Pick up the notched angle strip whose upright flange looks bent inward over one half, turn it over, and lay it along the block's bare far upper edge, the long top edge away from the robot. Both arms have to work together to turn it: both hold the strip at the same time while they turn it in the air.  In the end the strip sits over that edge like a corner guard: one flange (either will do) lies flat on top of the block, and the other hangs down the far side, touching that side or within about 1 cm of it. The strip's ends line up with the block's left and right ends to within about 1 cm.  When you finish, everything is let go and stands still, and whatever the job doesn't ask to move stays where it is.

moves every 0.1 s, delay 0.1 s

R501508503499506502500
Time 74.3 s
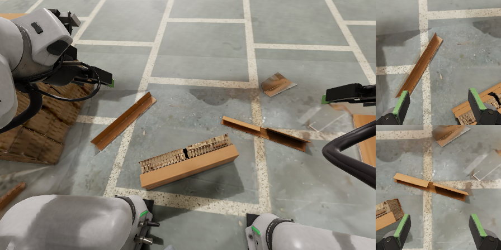C562 R592585309506589545599499489091e561538164 L429583329506588547599499489090e428538179

R501516507498513503500
R502526511497520505491
R503533514496524505491
R505537515496527506489
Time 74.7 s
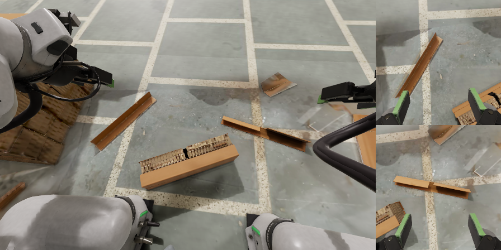C562 R592588311507590543598502479085e560535166 L429583329506588547599499489090e428538179

R507538516496528506500
R507538516496529507492
R507537515496529507500
R506537515496529507492
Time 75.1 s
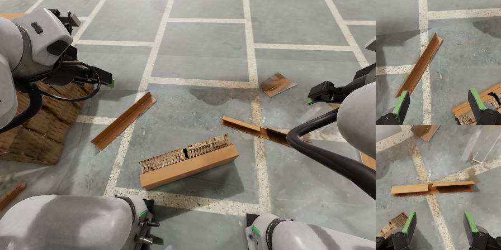C562 R592599314512592537588507453074e555528175 L429583329506588547599499489090e428538179

R506537515496528507500
R506536515496528507492
R505535515496528507495
R505534515496528507492
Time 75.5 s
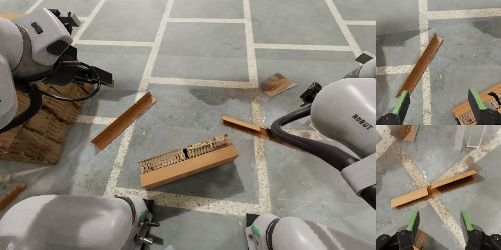C562 R593609317515595529572510431065e552522187 L429583329506588547599499489090e428538179

R505533516496528507500
R504533517496529507492
R504533517496529507500
R503534517496528508492
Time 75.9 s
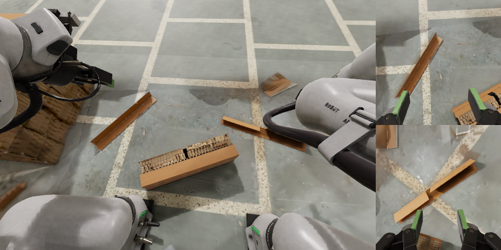C562 R594618319515596522553511416058e552517198 L429583329506588547599499489090e428538179

R503534517496528508500
R503534517496528508493
R503534517496528508500
R502535517497528508500
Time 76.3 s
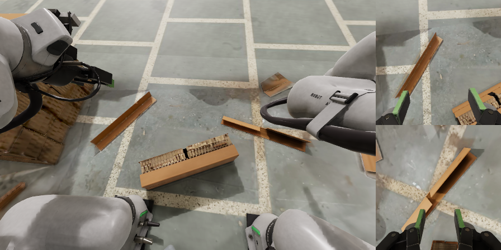C562 R595629322513598513524509403048e554513212 L429583329506588547599499489090e428538179

R502535516497529508500
R501535516497529508500
R501533515497527508500
R501525513497520506500
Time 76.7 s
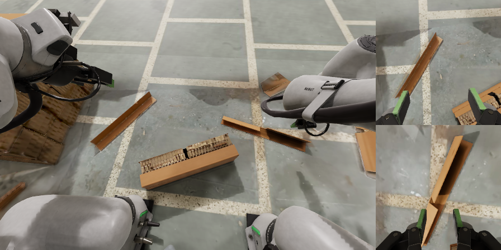C562 R595639325509599506496507400046e559511225 L429583329506588547599499489090e428538179

R501522512498517505500
R502518511498515504500
R502516509498514503500
R502514508499513503500
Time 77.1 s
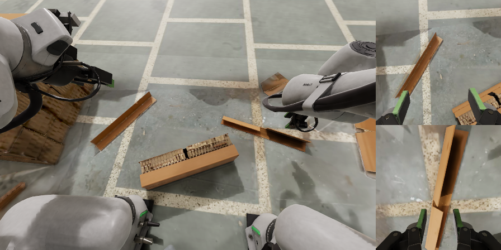C562 R595645327504600502479503402046e565511233 L429583329506588547599499489090e428538179

R503512507499510502500
R503511507499509501500
R503510506499509501500
R503510506499509501500
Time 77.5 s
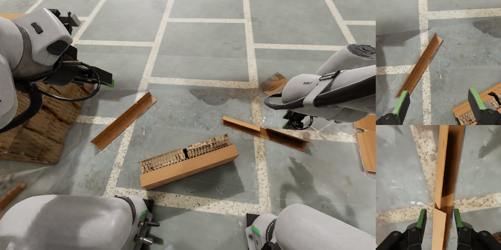C562 R595649328501600501470501405046e568512237 L429583329506588547599499489090e428538179

R503509506499508501500
R503507505500506500500
R503504505500504500500
R503502504
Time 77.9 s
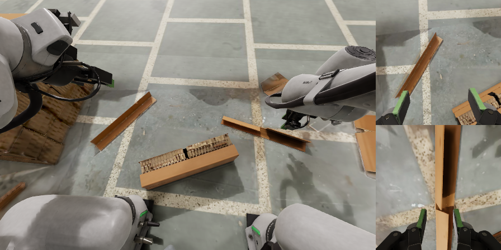C562 R595651328500600500464499407046e570512240 L429583329506588547599499489090e428538179

R503501503
R503501503
R503501503
R503501503
R503501503
R503501503
R503501502
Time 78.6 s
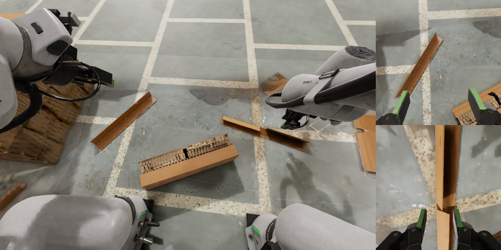C562 R595651329500600500463499407046e570512240 L429583329506588547599499489090e428538179

R502501501
hold
hold
hold
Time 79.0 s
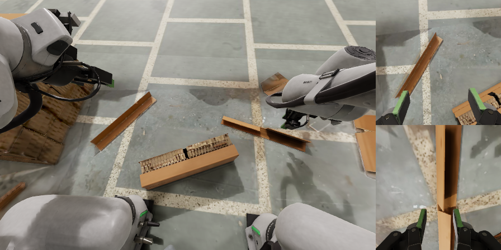C562 R596651329500600500462500408046e571513241 L429583329506588547599499489090e428538179

hold
R500511500
R500522501
R499535500
R499544499
R499546497
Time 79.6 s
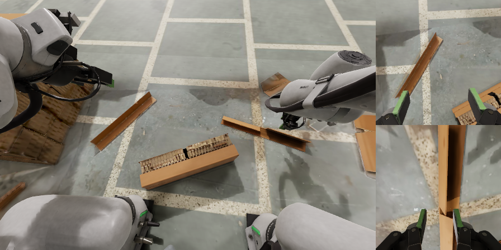C562 R596656330501600500462501408046e574514245 L429583329506588547599499489090e428538179

R499544497
R500535497
R501527497
R501516499500500500460 L503501500499500499500
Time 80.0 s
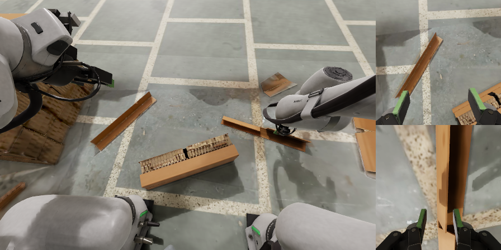C562 R595667330500600500462500408046e581517253 L429583329506588547599499489090e428538179

R501507500500500499460 L505502500499501498500
R500502501500500499460 L509504500498502497500
R500500500500500499468 L512505500497502495500
R501499499500500499479 L517507500496503493500
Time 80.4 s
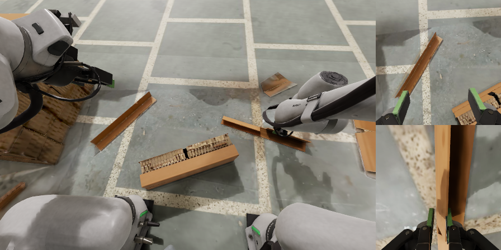C562 R595672330500600500462500408016e584519256 L429584328507588547599498489090e427538179

R501500499500500499490 L521507500496504492500
R502500498 L526509499495506490500
R501500498 L528509499494506489500
R501487498 L531510499493507487500
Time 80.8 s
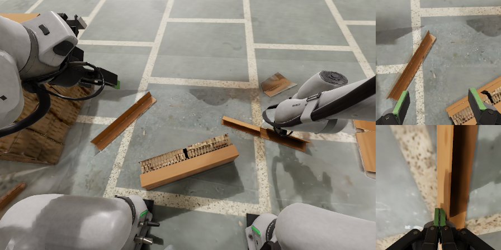C562 R595671330500600500462500408004e584519256 L433586329513589544599492487090e425536181

R501474498 L533511499492508487500
R501459497 L532510499492508487500
R500447495 L531509499492508488500
R501441492 L529507500493507488500
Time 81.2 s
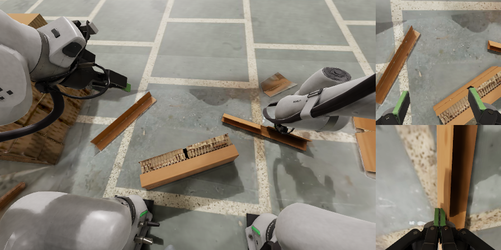C562 R595667332500600501460501408004e581517253 L441590328525589537596480483090e420534184

R498439491499493499497 L530505500493508488495
R493440491499488500497 L531505500493508487495
R489443491499486500497 L531505500493508487495
R483446493499481501497 L535507499491509485500
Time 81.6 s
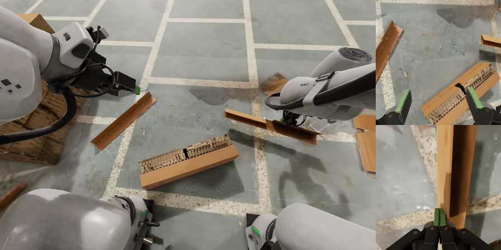C562 R596654332501600501463501407004e573513244 L448593327535588531593470480086e416531188

R477449494499476501497 L539508499490509484500
R473454495499473502497 L542509499489510482500
R471457496499472502497 L543509499489511482500
R469462497499471502497 L544509499489511482500
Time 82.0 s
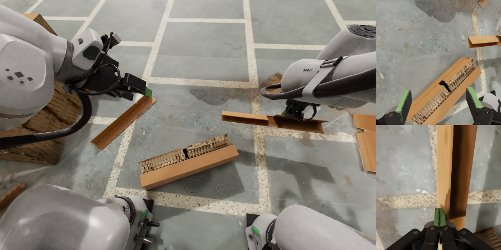C562 R591639333502600500486501401004e565512234 L459598326552583519585453477085e410527196

R468465497499471502497 L544509499489511482500
R467468498499471503497 L544508499489511481500
R466470498499471503497 L543508499489511481500
R465471498499471503497 L543508499489510481500
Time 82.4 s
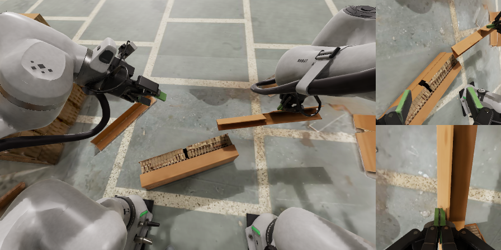C562 R583631334503600501513500401004e561511229 L472602324567574505573436475085e404522208

R463472498499470503497 L542508500489510482500
R461473499498470504497 L543507499489510482500
R460474499498470504497 L542507500490511482500
R458475500498470504497 L542507500490511482500
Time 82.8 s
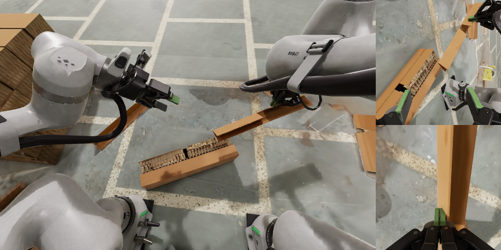C562 R573624336504600501540499408004e559511226 L484605321580560491557421478085e403518222

R456476500499470503497 L542508500490510482500
R453477500499471503497 L542508500490510482500
R451477500498471503497 L542508499491510482500
R451478500498472503497 L542508499491510483500
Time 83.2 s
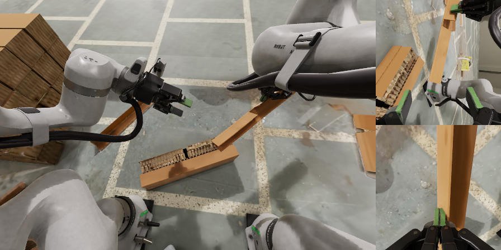C562 R562619338504600501564499423004e559511225 L496607318588541477538409484085e409514238

R451479501498473503497 L542509500492509484500
R451482502498475503497 L542509499492509485500
R452484502497476503497 L541510499493509485500
R465489501497482503497 L530509501496507490500
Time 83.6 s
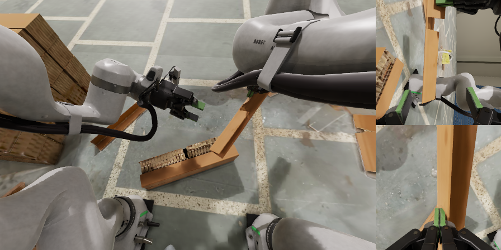C562 R550615340504600503579499438004e558511224 L506608315591524467522403491085e422512252

R473492501497486503497 L527510501496506491500
R479493500497489503497 L525506500497505492500
R482494499496490503497 L524502499497505492500
R486494497497492502497 L523502497498504493500
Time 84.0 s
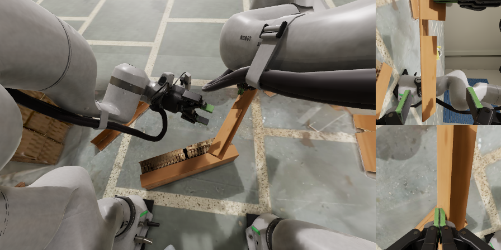C562 R540613341502600503586499450004e558511226 L515611313591510460510401497085e440515262

R490495496497494502497 L522501497498504494500
R493495495497495502497 L519500497499503495500
R495495495497495502497 L516499498499503495500
R495495495497495502497 L513498499500502496500
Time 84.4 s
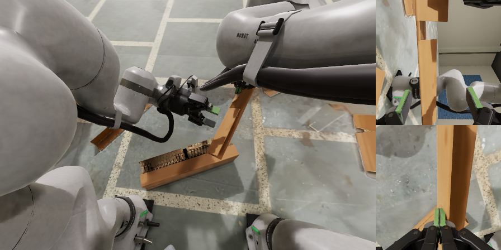C562 R539613342502600502588499452004e559511228 L520612312590505457505400500085e447517266

R496495495498496502497 L512498499500502497500
R496495495498496502497 L512498499500501497500
R496495495498496502497 L513497498500501497500
R496495495498496502497 L511497498500501497500
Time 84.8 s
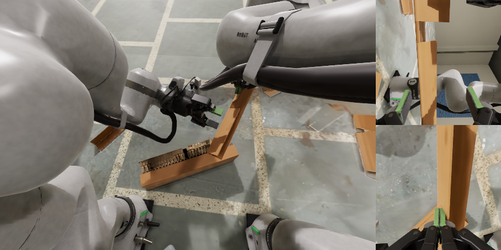C562 R538613342502600502588499452004e559511228 L523612311590502456503400501085e450518267

R496495495498496502497 L509497499
R496495495498496502497 L507497500
R496496495498497502497 L506497500
R496496496 L505497501
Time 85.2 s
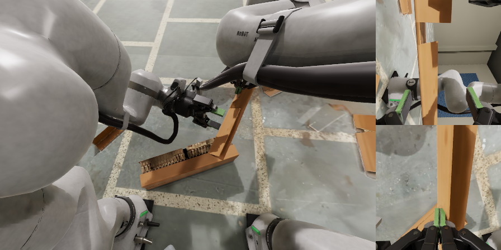C562 R538612342502600501589499454004e559511228 L524612310590501456502400502085e451518267

R497498497 L505497500
R498498497 L505497500
R499499497 L505497501
R499499497 L505497501
R499499498 L505497501
R499499498 L505497501
R499499498 L505497501
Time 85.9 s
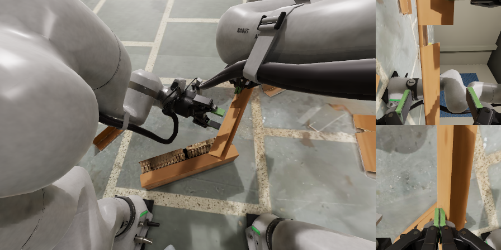C562 R538612341501600501590499455004e559511228 L524612310590501456502400502085e451518267

R499499498 L505498500
R499499498 L504499500
R499499498 L502500499
R499499498 L501500500
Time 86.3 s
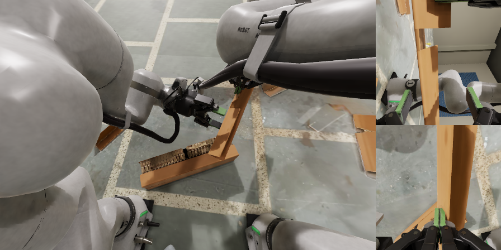C562 R538612341500600500590500455004e559511228 L525611310589500455501400501085e452519268

R499499498
hold
hold
hold
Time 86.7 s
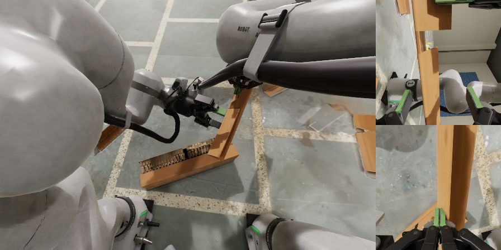C562 R537612341500600500590500456004e559511228 L525611310589500455501400501085e452519268

hold
hold
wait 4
L500499500500500500460
L500499500500500500460
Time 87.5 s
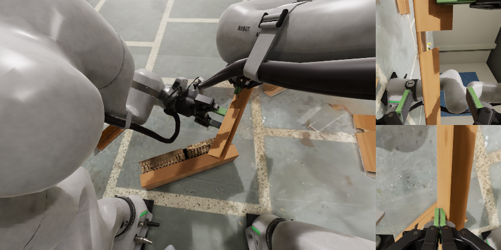C562 R537611341500600500590500455004e559511227 L525611310589500455501400501084e452519268

L500499500500500500460
L500500500500500500460
L500500500500500500460
L500500500500500500460
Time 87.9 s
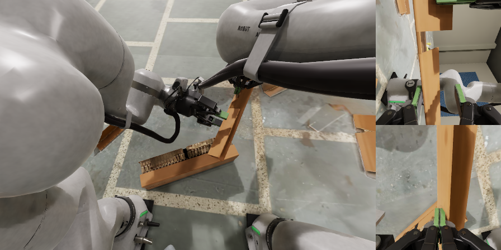C562 R537611341500600500590500455004e559511227 L525611310589500455500400501054e452519268

L499500500500500500460
L499500500500500500460
L499500500500500500460
hold
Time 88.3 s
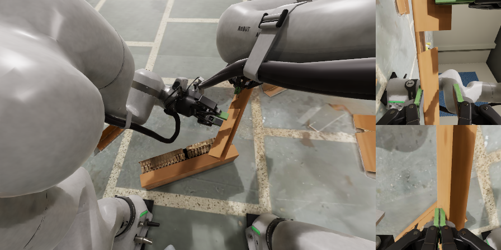C562 R537611341500600500590500455004e559511227 L525611310589500455500400501048e452519267

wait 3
R500500500502500504497 L499501500503500505490
R500500501504500509497 L499501500505500510490
R499500501508500515497 L498502501508500517490
R498498501511500520497 L497500501510499522490
R497496501513499522497 L496497500511499525490
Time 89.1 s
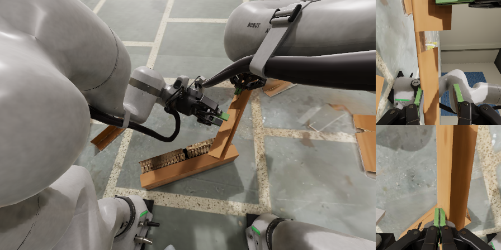C562 R538612341490599503589511455004e559511225 L526613311589509455508400496048e449517265

R496494499514499522497 L496495498511498526490
R494494498514499522497 L495495497511498525490
R494495497514499522497 L495496496511497525490
R493496498514499522497 L495497496511497525490
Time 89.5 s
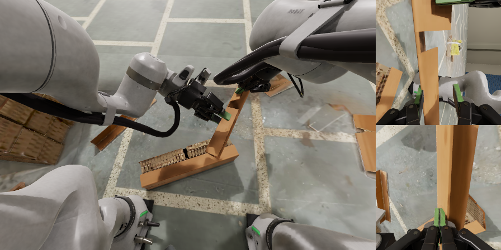C562 R538612342469594514583535457004e561511220 L526613312583533456529406484048e436513257

R493496499513499522497 L496497497512496525490
R493496499513499522497 L496497498512496525490
R493496500513499522497 L495497498512496525490
R492497501513499522497 L495497499512496525490
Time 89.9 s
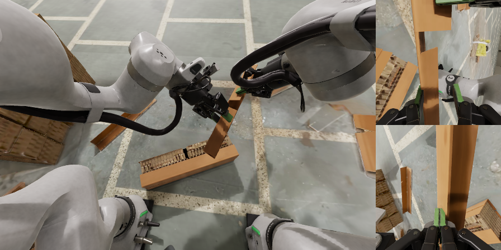C562 R538611341445578528570562465004e564511216 L525613312570561463554421471048e425512249

R492496501513499522497 L494497499512496525490
R492496501512498523497 L495497499512496524490
R493496502512498523497 L495497500512496524490
R493496503511498524497 L495497502513496524490
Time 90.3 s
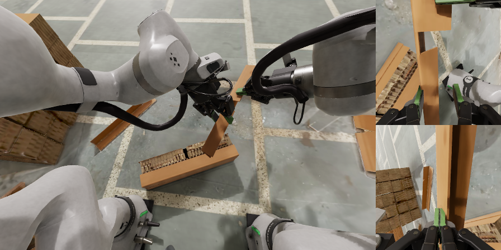C562 R538610340429559538553581475004e568511216 L524613311552581472571441462048e422512244

R493497505511498524497 L495498504513496524490
R494497506511498524497 L496498505514496524490
R494498507511498524497 L496499505514496524490
R494499506511498525497 L496499505513496525490
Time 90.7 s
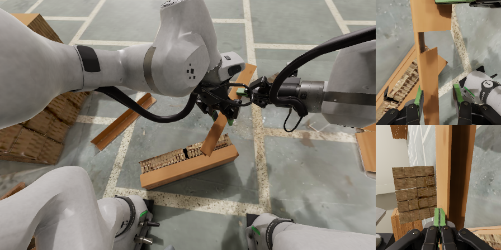C562 R537609340417535544532594487004e571511222 L523613311532594484583465456048e424511241

R495500506510498525497 L496499505513497525490
R496501507509498522497 L498499505511497522490
R498502507507498519497 L500500506509497519490
R498502508504499513519 L501501506506498513490
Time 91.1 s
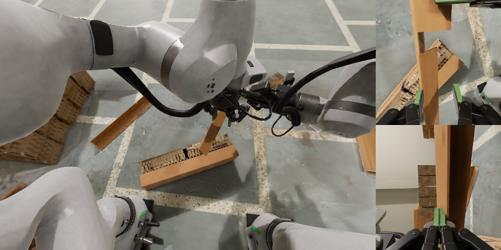C562 R536608339412512546512599498004e574511232 L522612311512599496588488455048e427511239

R498502508502498507519 L501500506504498508490
R498501508501498504517 L501499506503498504490
R499502507500498502507 L499497508503497503490
R500504506 L497494508503497502490
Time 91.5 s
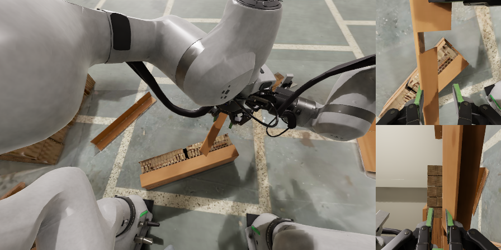C562 R536607340411501546502600503023e574512239 L523613310502600499589498454048e431511241

R499504505 L497495507502498502490
R499505504 L497495507502498502490
R499505504 L497495507502498502490
R499505504 L497496507502498502490
R499505504 L497496507502498501490
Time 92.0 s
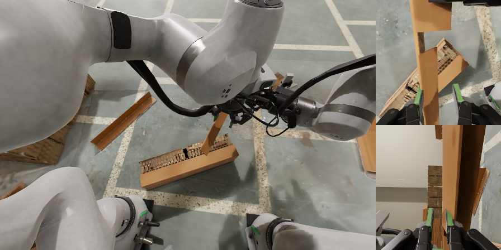C562 R536607340411500546502600503023e575513239 L523613310502600499589498455048e431511241

R499505504 L497496507502498501490
R512505498498498501512 L486497508502502501490
R524505492498499500512 L476498510502506501490
R536505485499499499509 L464501507502511501490
R543503480 L455502503503515501490
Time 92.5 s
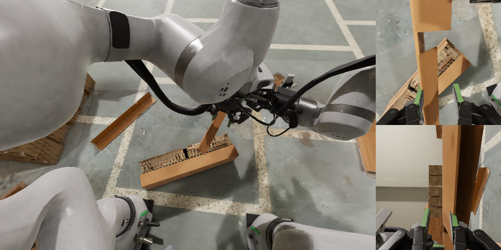C562 R539608340411499546501600503035e575513241 L521614312501600499588498452048e430511241

R539502480 L450503495503517500490
R532502482 L450504490503517499490
R518502486 L451505486503517499490
R507502491 L452507484503517498490
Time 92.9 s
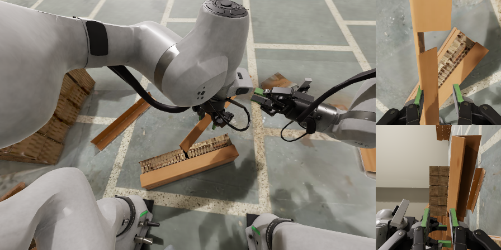C562 R551608336412499547501600503035e578513240 L509617311499600498579499439048e425511238

R501503493499497499500 L454509483504517498490
R499503494499497499500 L455510483504516497490
R500503494499497499500 L457512483504516497490
R500503495499498499500 L458513484504516496490
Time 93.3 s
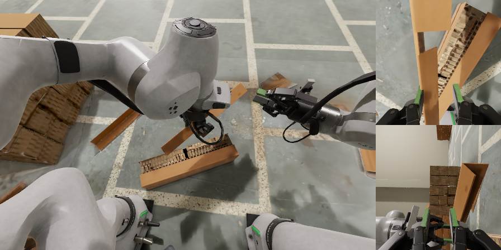C562 R552608335412499547500600503035e578513240 L496621306497600496568499427048e416513232

R500503495499498499500 L460515484504516496490
R500504495499498499500 L461516484505516496490
R500504495499498499500 L462517485505517496490
R500504495499498499500 L465516486505516496490
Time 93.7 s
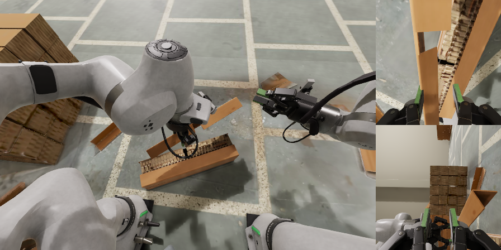C562 R552608335411499547500600503035e578513240 L486626301497600496558498418048e408515227

R500503495499498498500 L474512491505512496490
R501503495499498498500 L479510493505511496490
R501503496 L482509496505510497490
R501502497 L484508497504509497490
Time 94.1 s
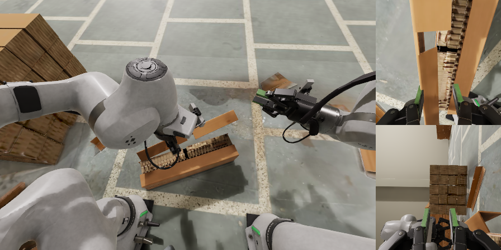C562 R551608334411499546500600503035e578513240 L476632296498600496545498411048e400519221

R501502497 L486507499504507497490
R501502497 L489505500504506497490
R501502497 L491504502504505497490
R501502497 L492504502504505497490
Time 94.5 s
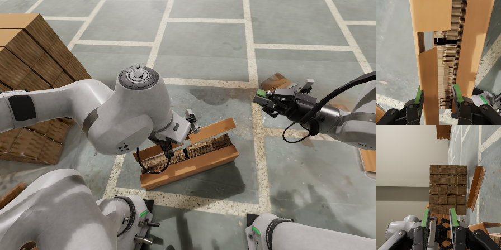C562 R551608334411499546500600503035e578513240 L472635295498600496539497408048e398521218

R502502498 L492504503504505497490
R502501499 L491505502505505497490
R502501500 L492504503505504497490e484511490
L495502503504503497490e485511491
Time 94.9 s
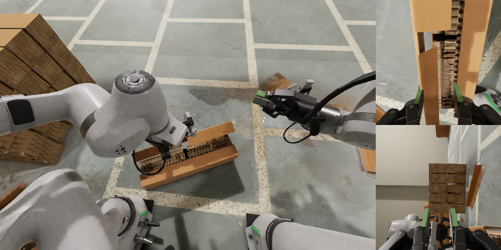C562 R551608333411500545501600503035e578513240 L470637294498600496535497406048e396522217

L498499504504502497490
L501498503504502497490
L502498503504502497490
L502498503504502498490
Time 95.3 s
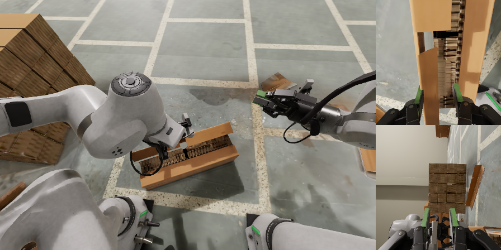C562 R552608333411500545501600503035e578513240 L469637294498600497534498406048e395523217

L502498503504501498490
L502498503504501498490
L502498503504501498490
L502498503504501498490
L502498503504501497490
L502498502503501498490
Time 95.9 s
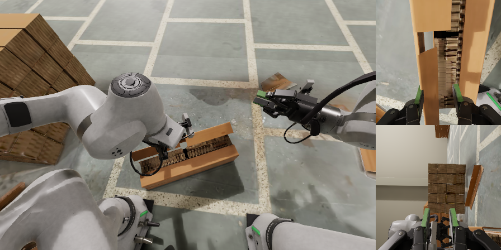C562 R552609334411500545502600503035e578513240 L469637294498600497534498406048e395523217

L501499501
hold
hold
hold
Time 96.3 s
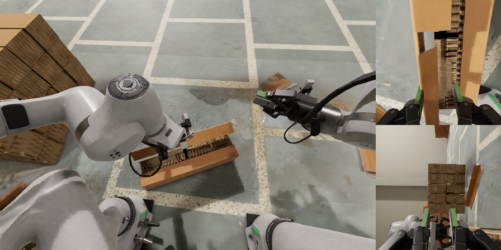C562 R552609334411501545502600503035e578513240 L469637294499600499533500405048e393524216

hold
hold
hold
hold
hold
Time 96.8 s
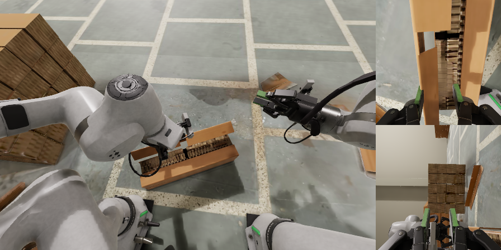C562 R552609334411501545502600502035e578513240 L469637295500600500532500405048e393524216

hold
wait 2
L501509498499499502490
L501518495498498503490
L502525493497498504490
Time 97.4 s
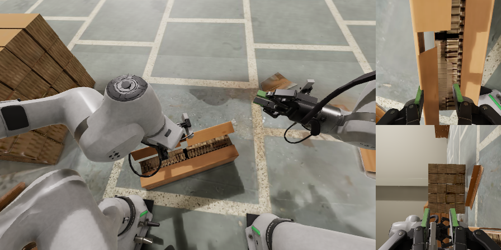C562 R552608334411501545502600502035e578513240 L469637295500600500532500405048e393525215

L502527492497498504490
L503526493498498504490
L502518496498499503490
L503516495
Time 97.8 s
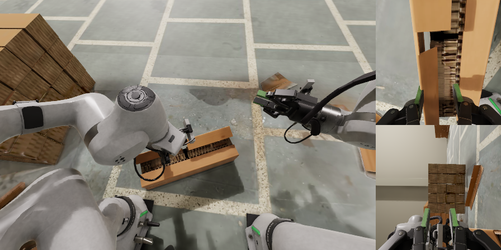C562 R552608334411501545502600502035e578513240 L469644292497600499533500406048e394522222

L503513496
L502511498
L502509498
L502505499
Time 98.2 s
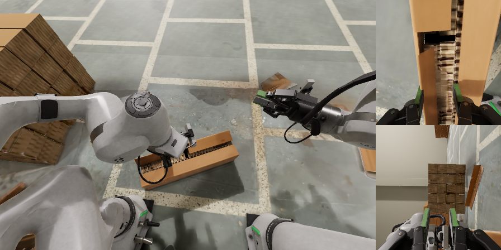C562 R552608334411501545502600502035e578513240 L470649291497600497533499406048e389523233

L501505500
L501505500
L500505500
L500503500
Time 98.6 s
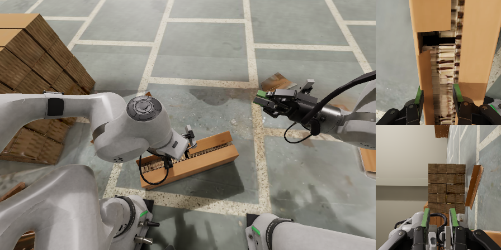C562 R552608334411501545502600502035e578513240 L470651291497600498534499406048e386525237

hold
hold
hold
hold
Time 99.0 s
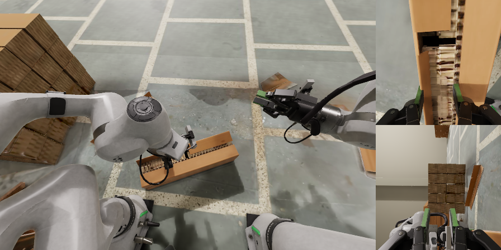C562 R552608334411501545502600502035e578513240 L470651291497600498534499406048e385526239

L500500500500499502517
L500500500500499502517
L500500500500499502517
L499500500500499502511
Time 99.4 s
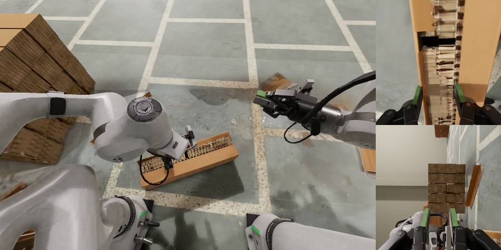C562 R552608334411501545502600502035e578513240 L471651290497600498534499406058e385526239

L498500501
L496500502
L496500503
L496500503
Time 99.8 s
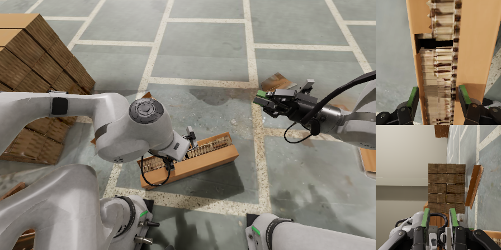C562 R552608334411501545502600502035e578513240 L471651290497600498534499406065e385526240

L496500503
L496500503
L496499503
L496499503
L496486503
L496473503
L498456502
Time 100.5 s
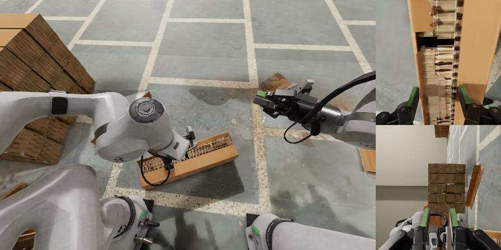C562 R552609334411501545502600502035e578513240 L470651290496600498534499406065e383527240

L501443500
L502440498
L502441496
L501459494498502498500
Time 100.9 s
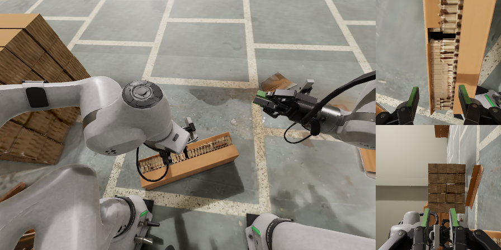C562 R552609334411501545502600502035e578513240 L470637292494600499536501407065e376532236

L501475494498502498500
L500488493497502499500
L500494493497503500500
L500495494497503500500
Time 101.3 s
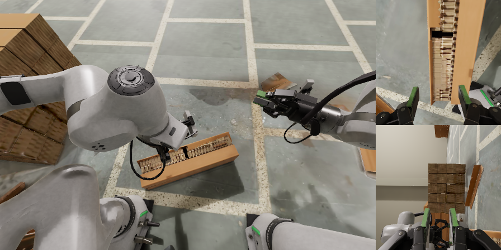C562 R552609333411501545502600502035e578513240 L470630292496600500537501407065e372537233

L500495495497503500500
L500495495498502500500
L500495495498502500500
L500495495498502500500
L500495495498502500500
L500495495498502500500
L499495496
L498496498
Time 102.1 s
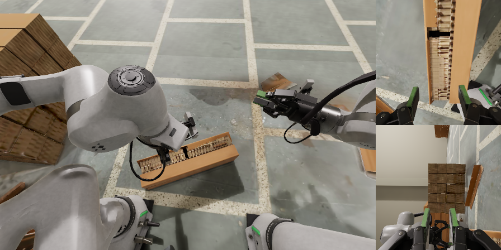C562 R552609333411501545502600502035e578513240 L471630291496600498535500406065e372537233

L498498500
L498499501
L498500501
L498500501
L498500501
L498500501
L498500501
L498500501
L498500501
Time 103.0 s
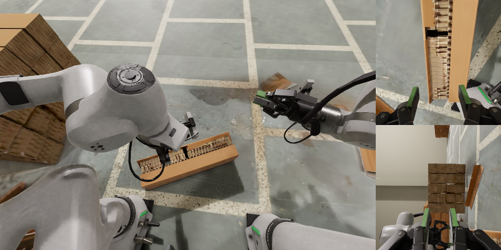C562 R552609334411501545502600502035e578513240 L471629290496600498534500406065e372537233

L498500501
hold
hold
hold
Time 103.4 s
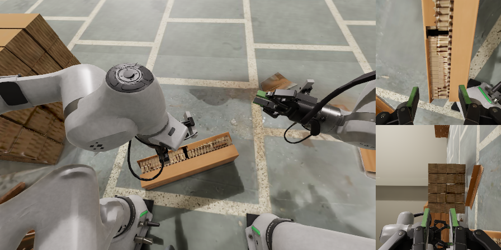C562 R552609334411501545502600502035e578513240 L470629291496600498535499406065e372537233

hold
hold
hold
hold
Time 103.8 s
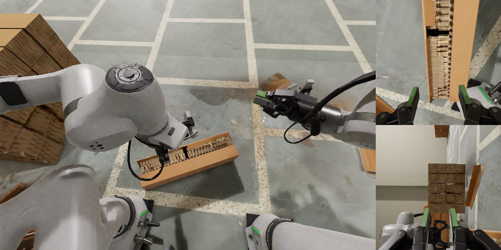C562 R552609334411501545502600502035e578513240 L470629291496600498535499406065e372537232

hold
hold
hold
hold
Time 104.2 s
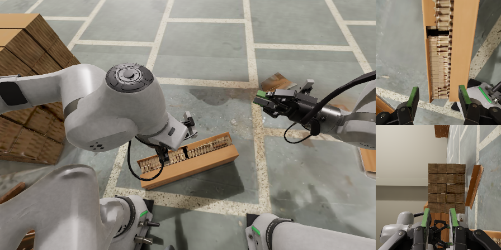C562 R552609333411501545502600502035e578513240 L470629291496600498535499406065e372537232

hold
hold
hold
hold
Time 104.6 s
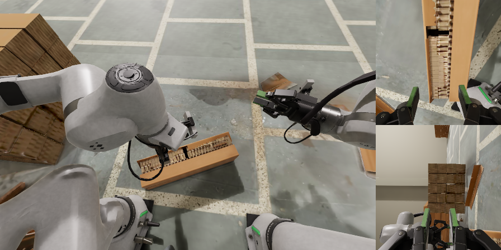C562 R552609333411501545502600502035e578513240 L470629291496600498535499406065e372537232

done
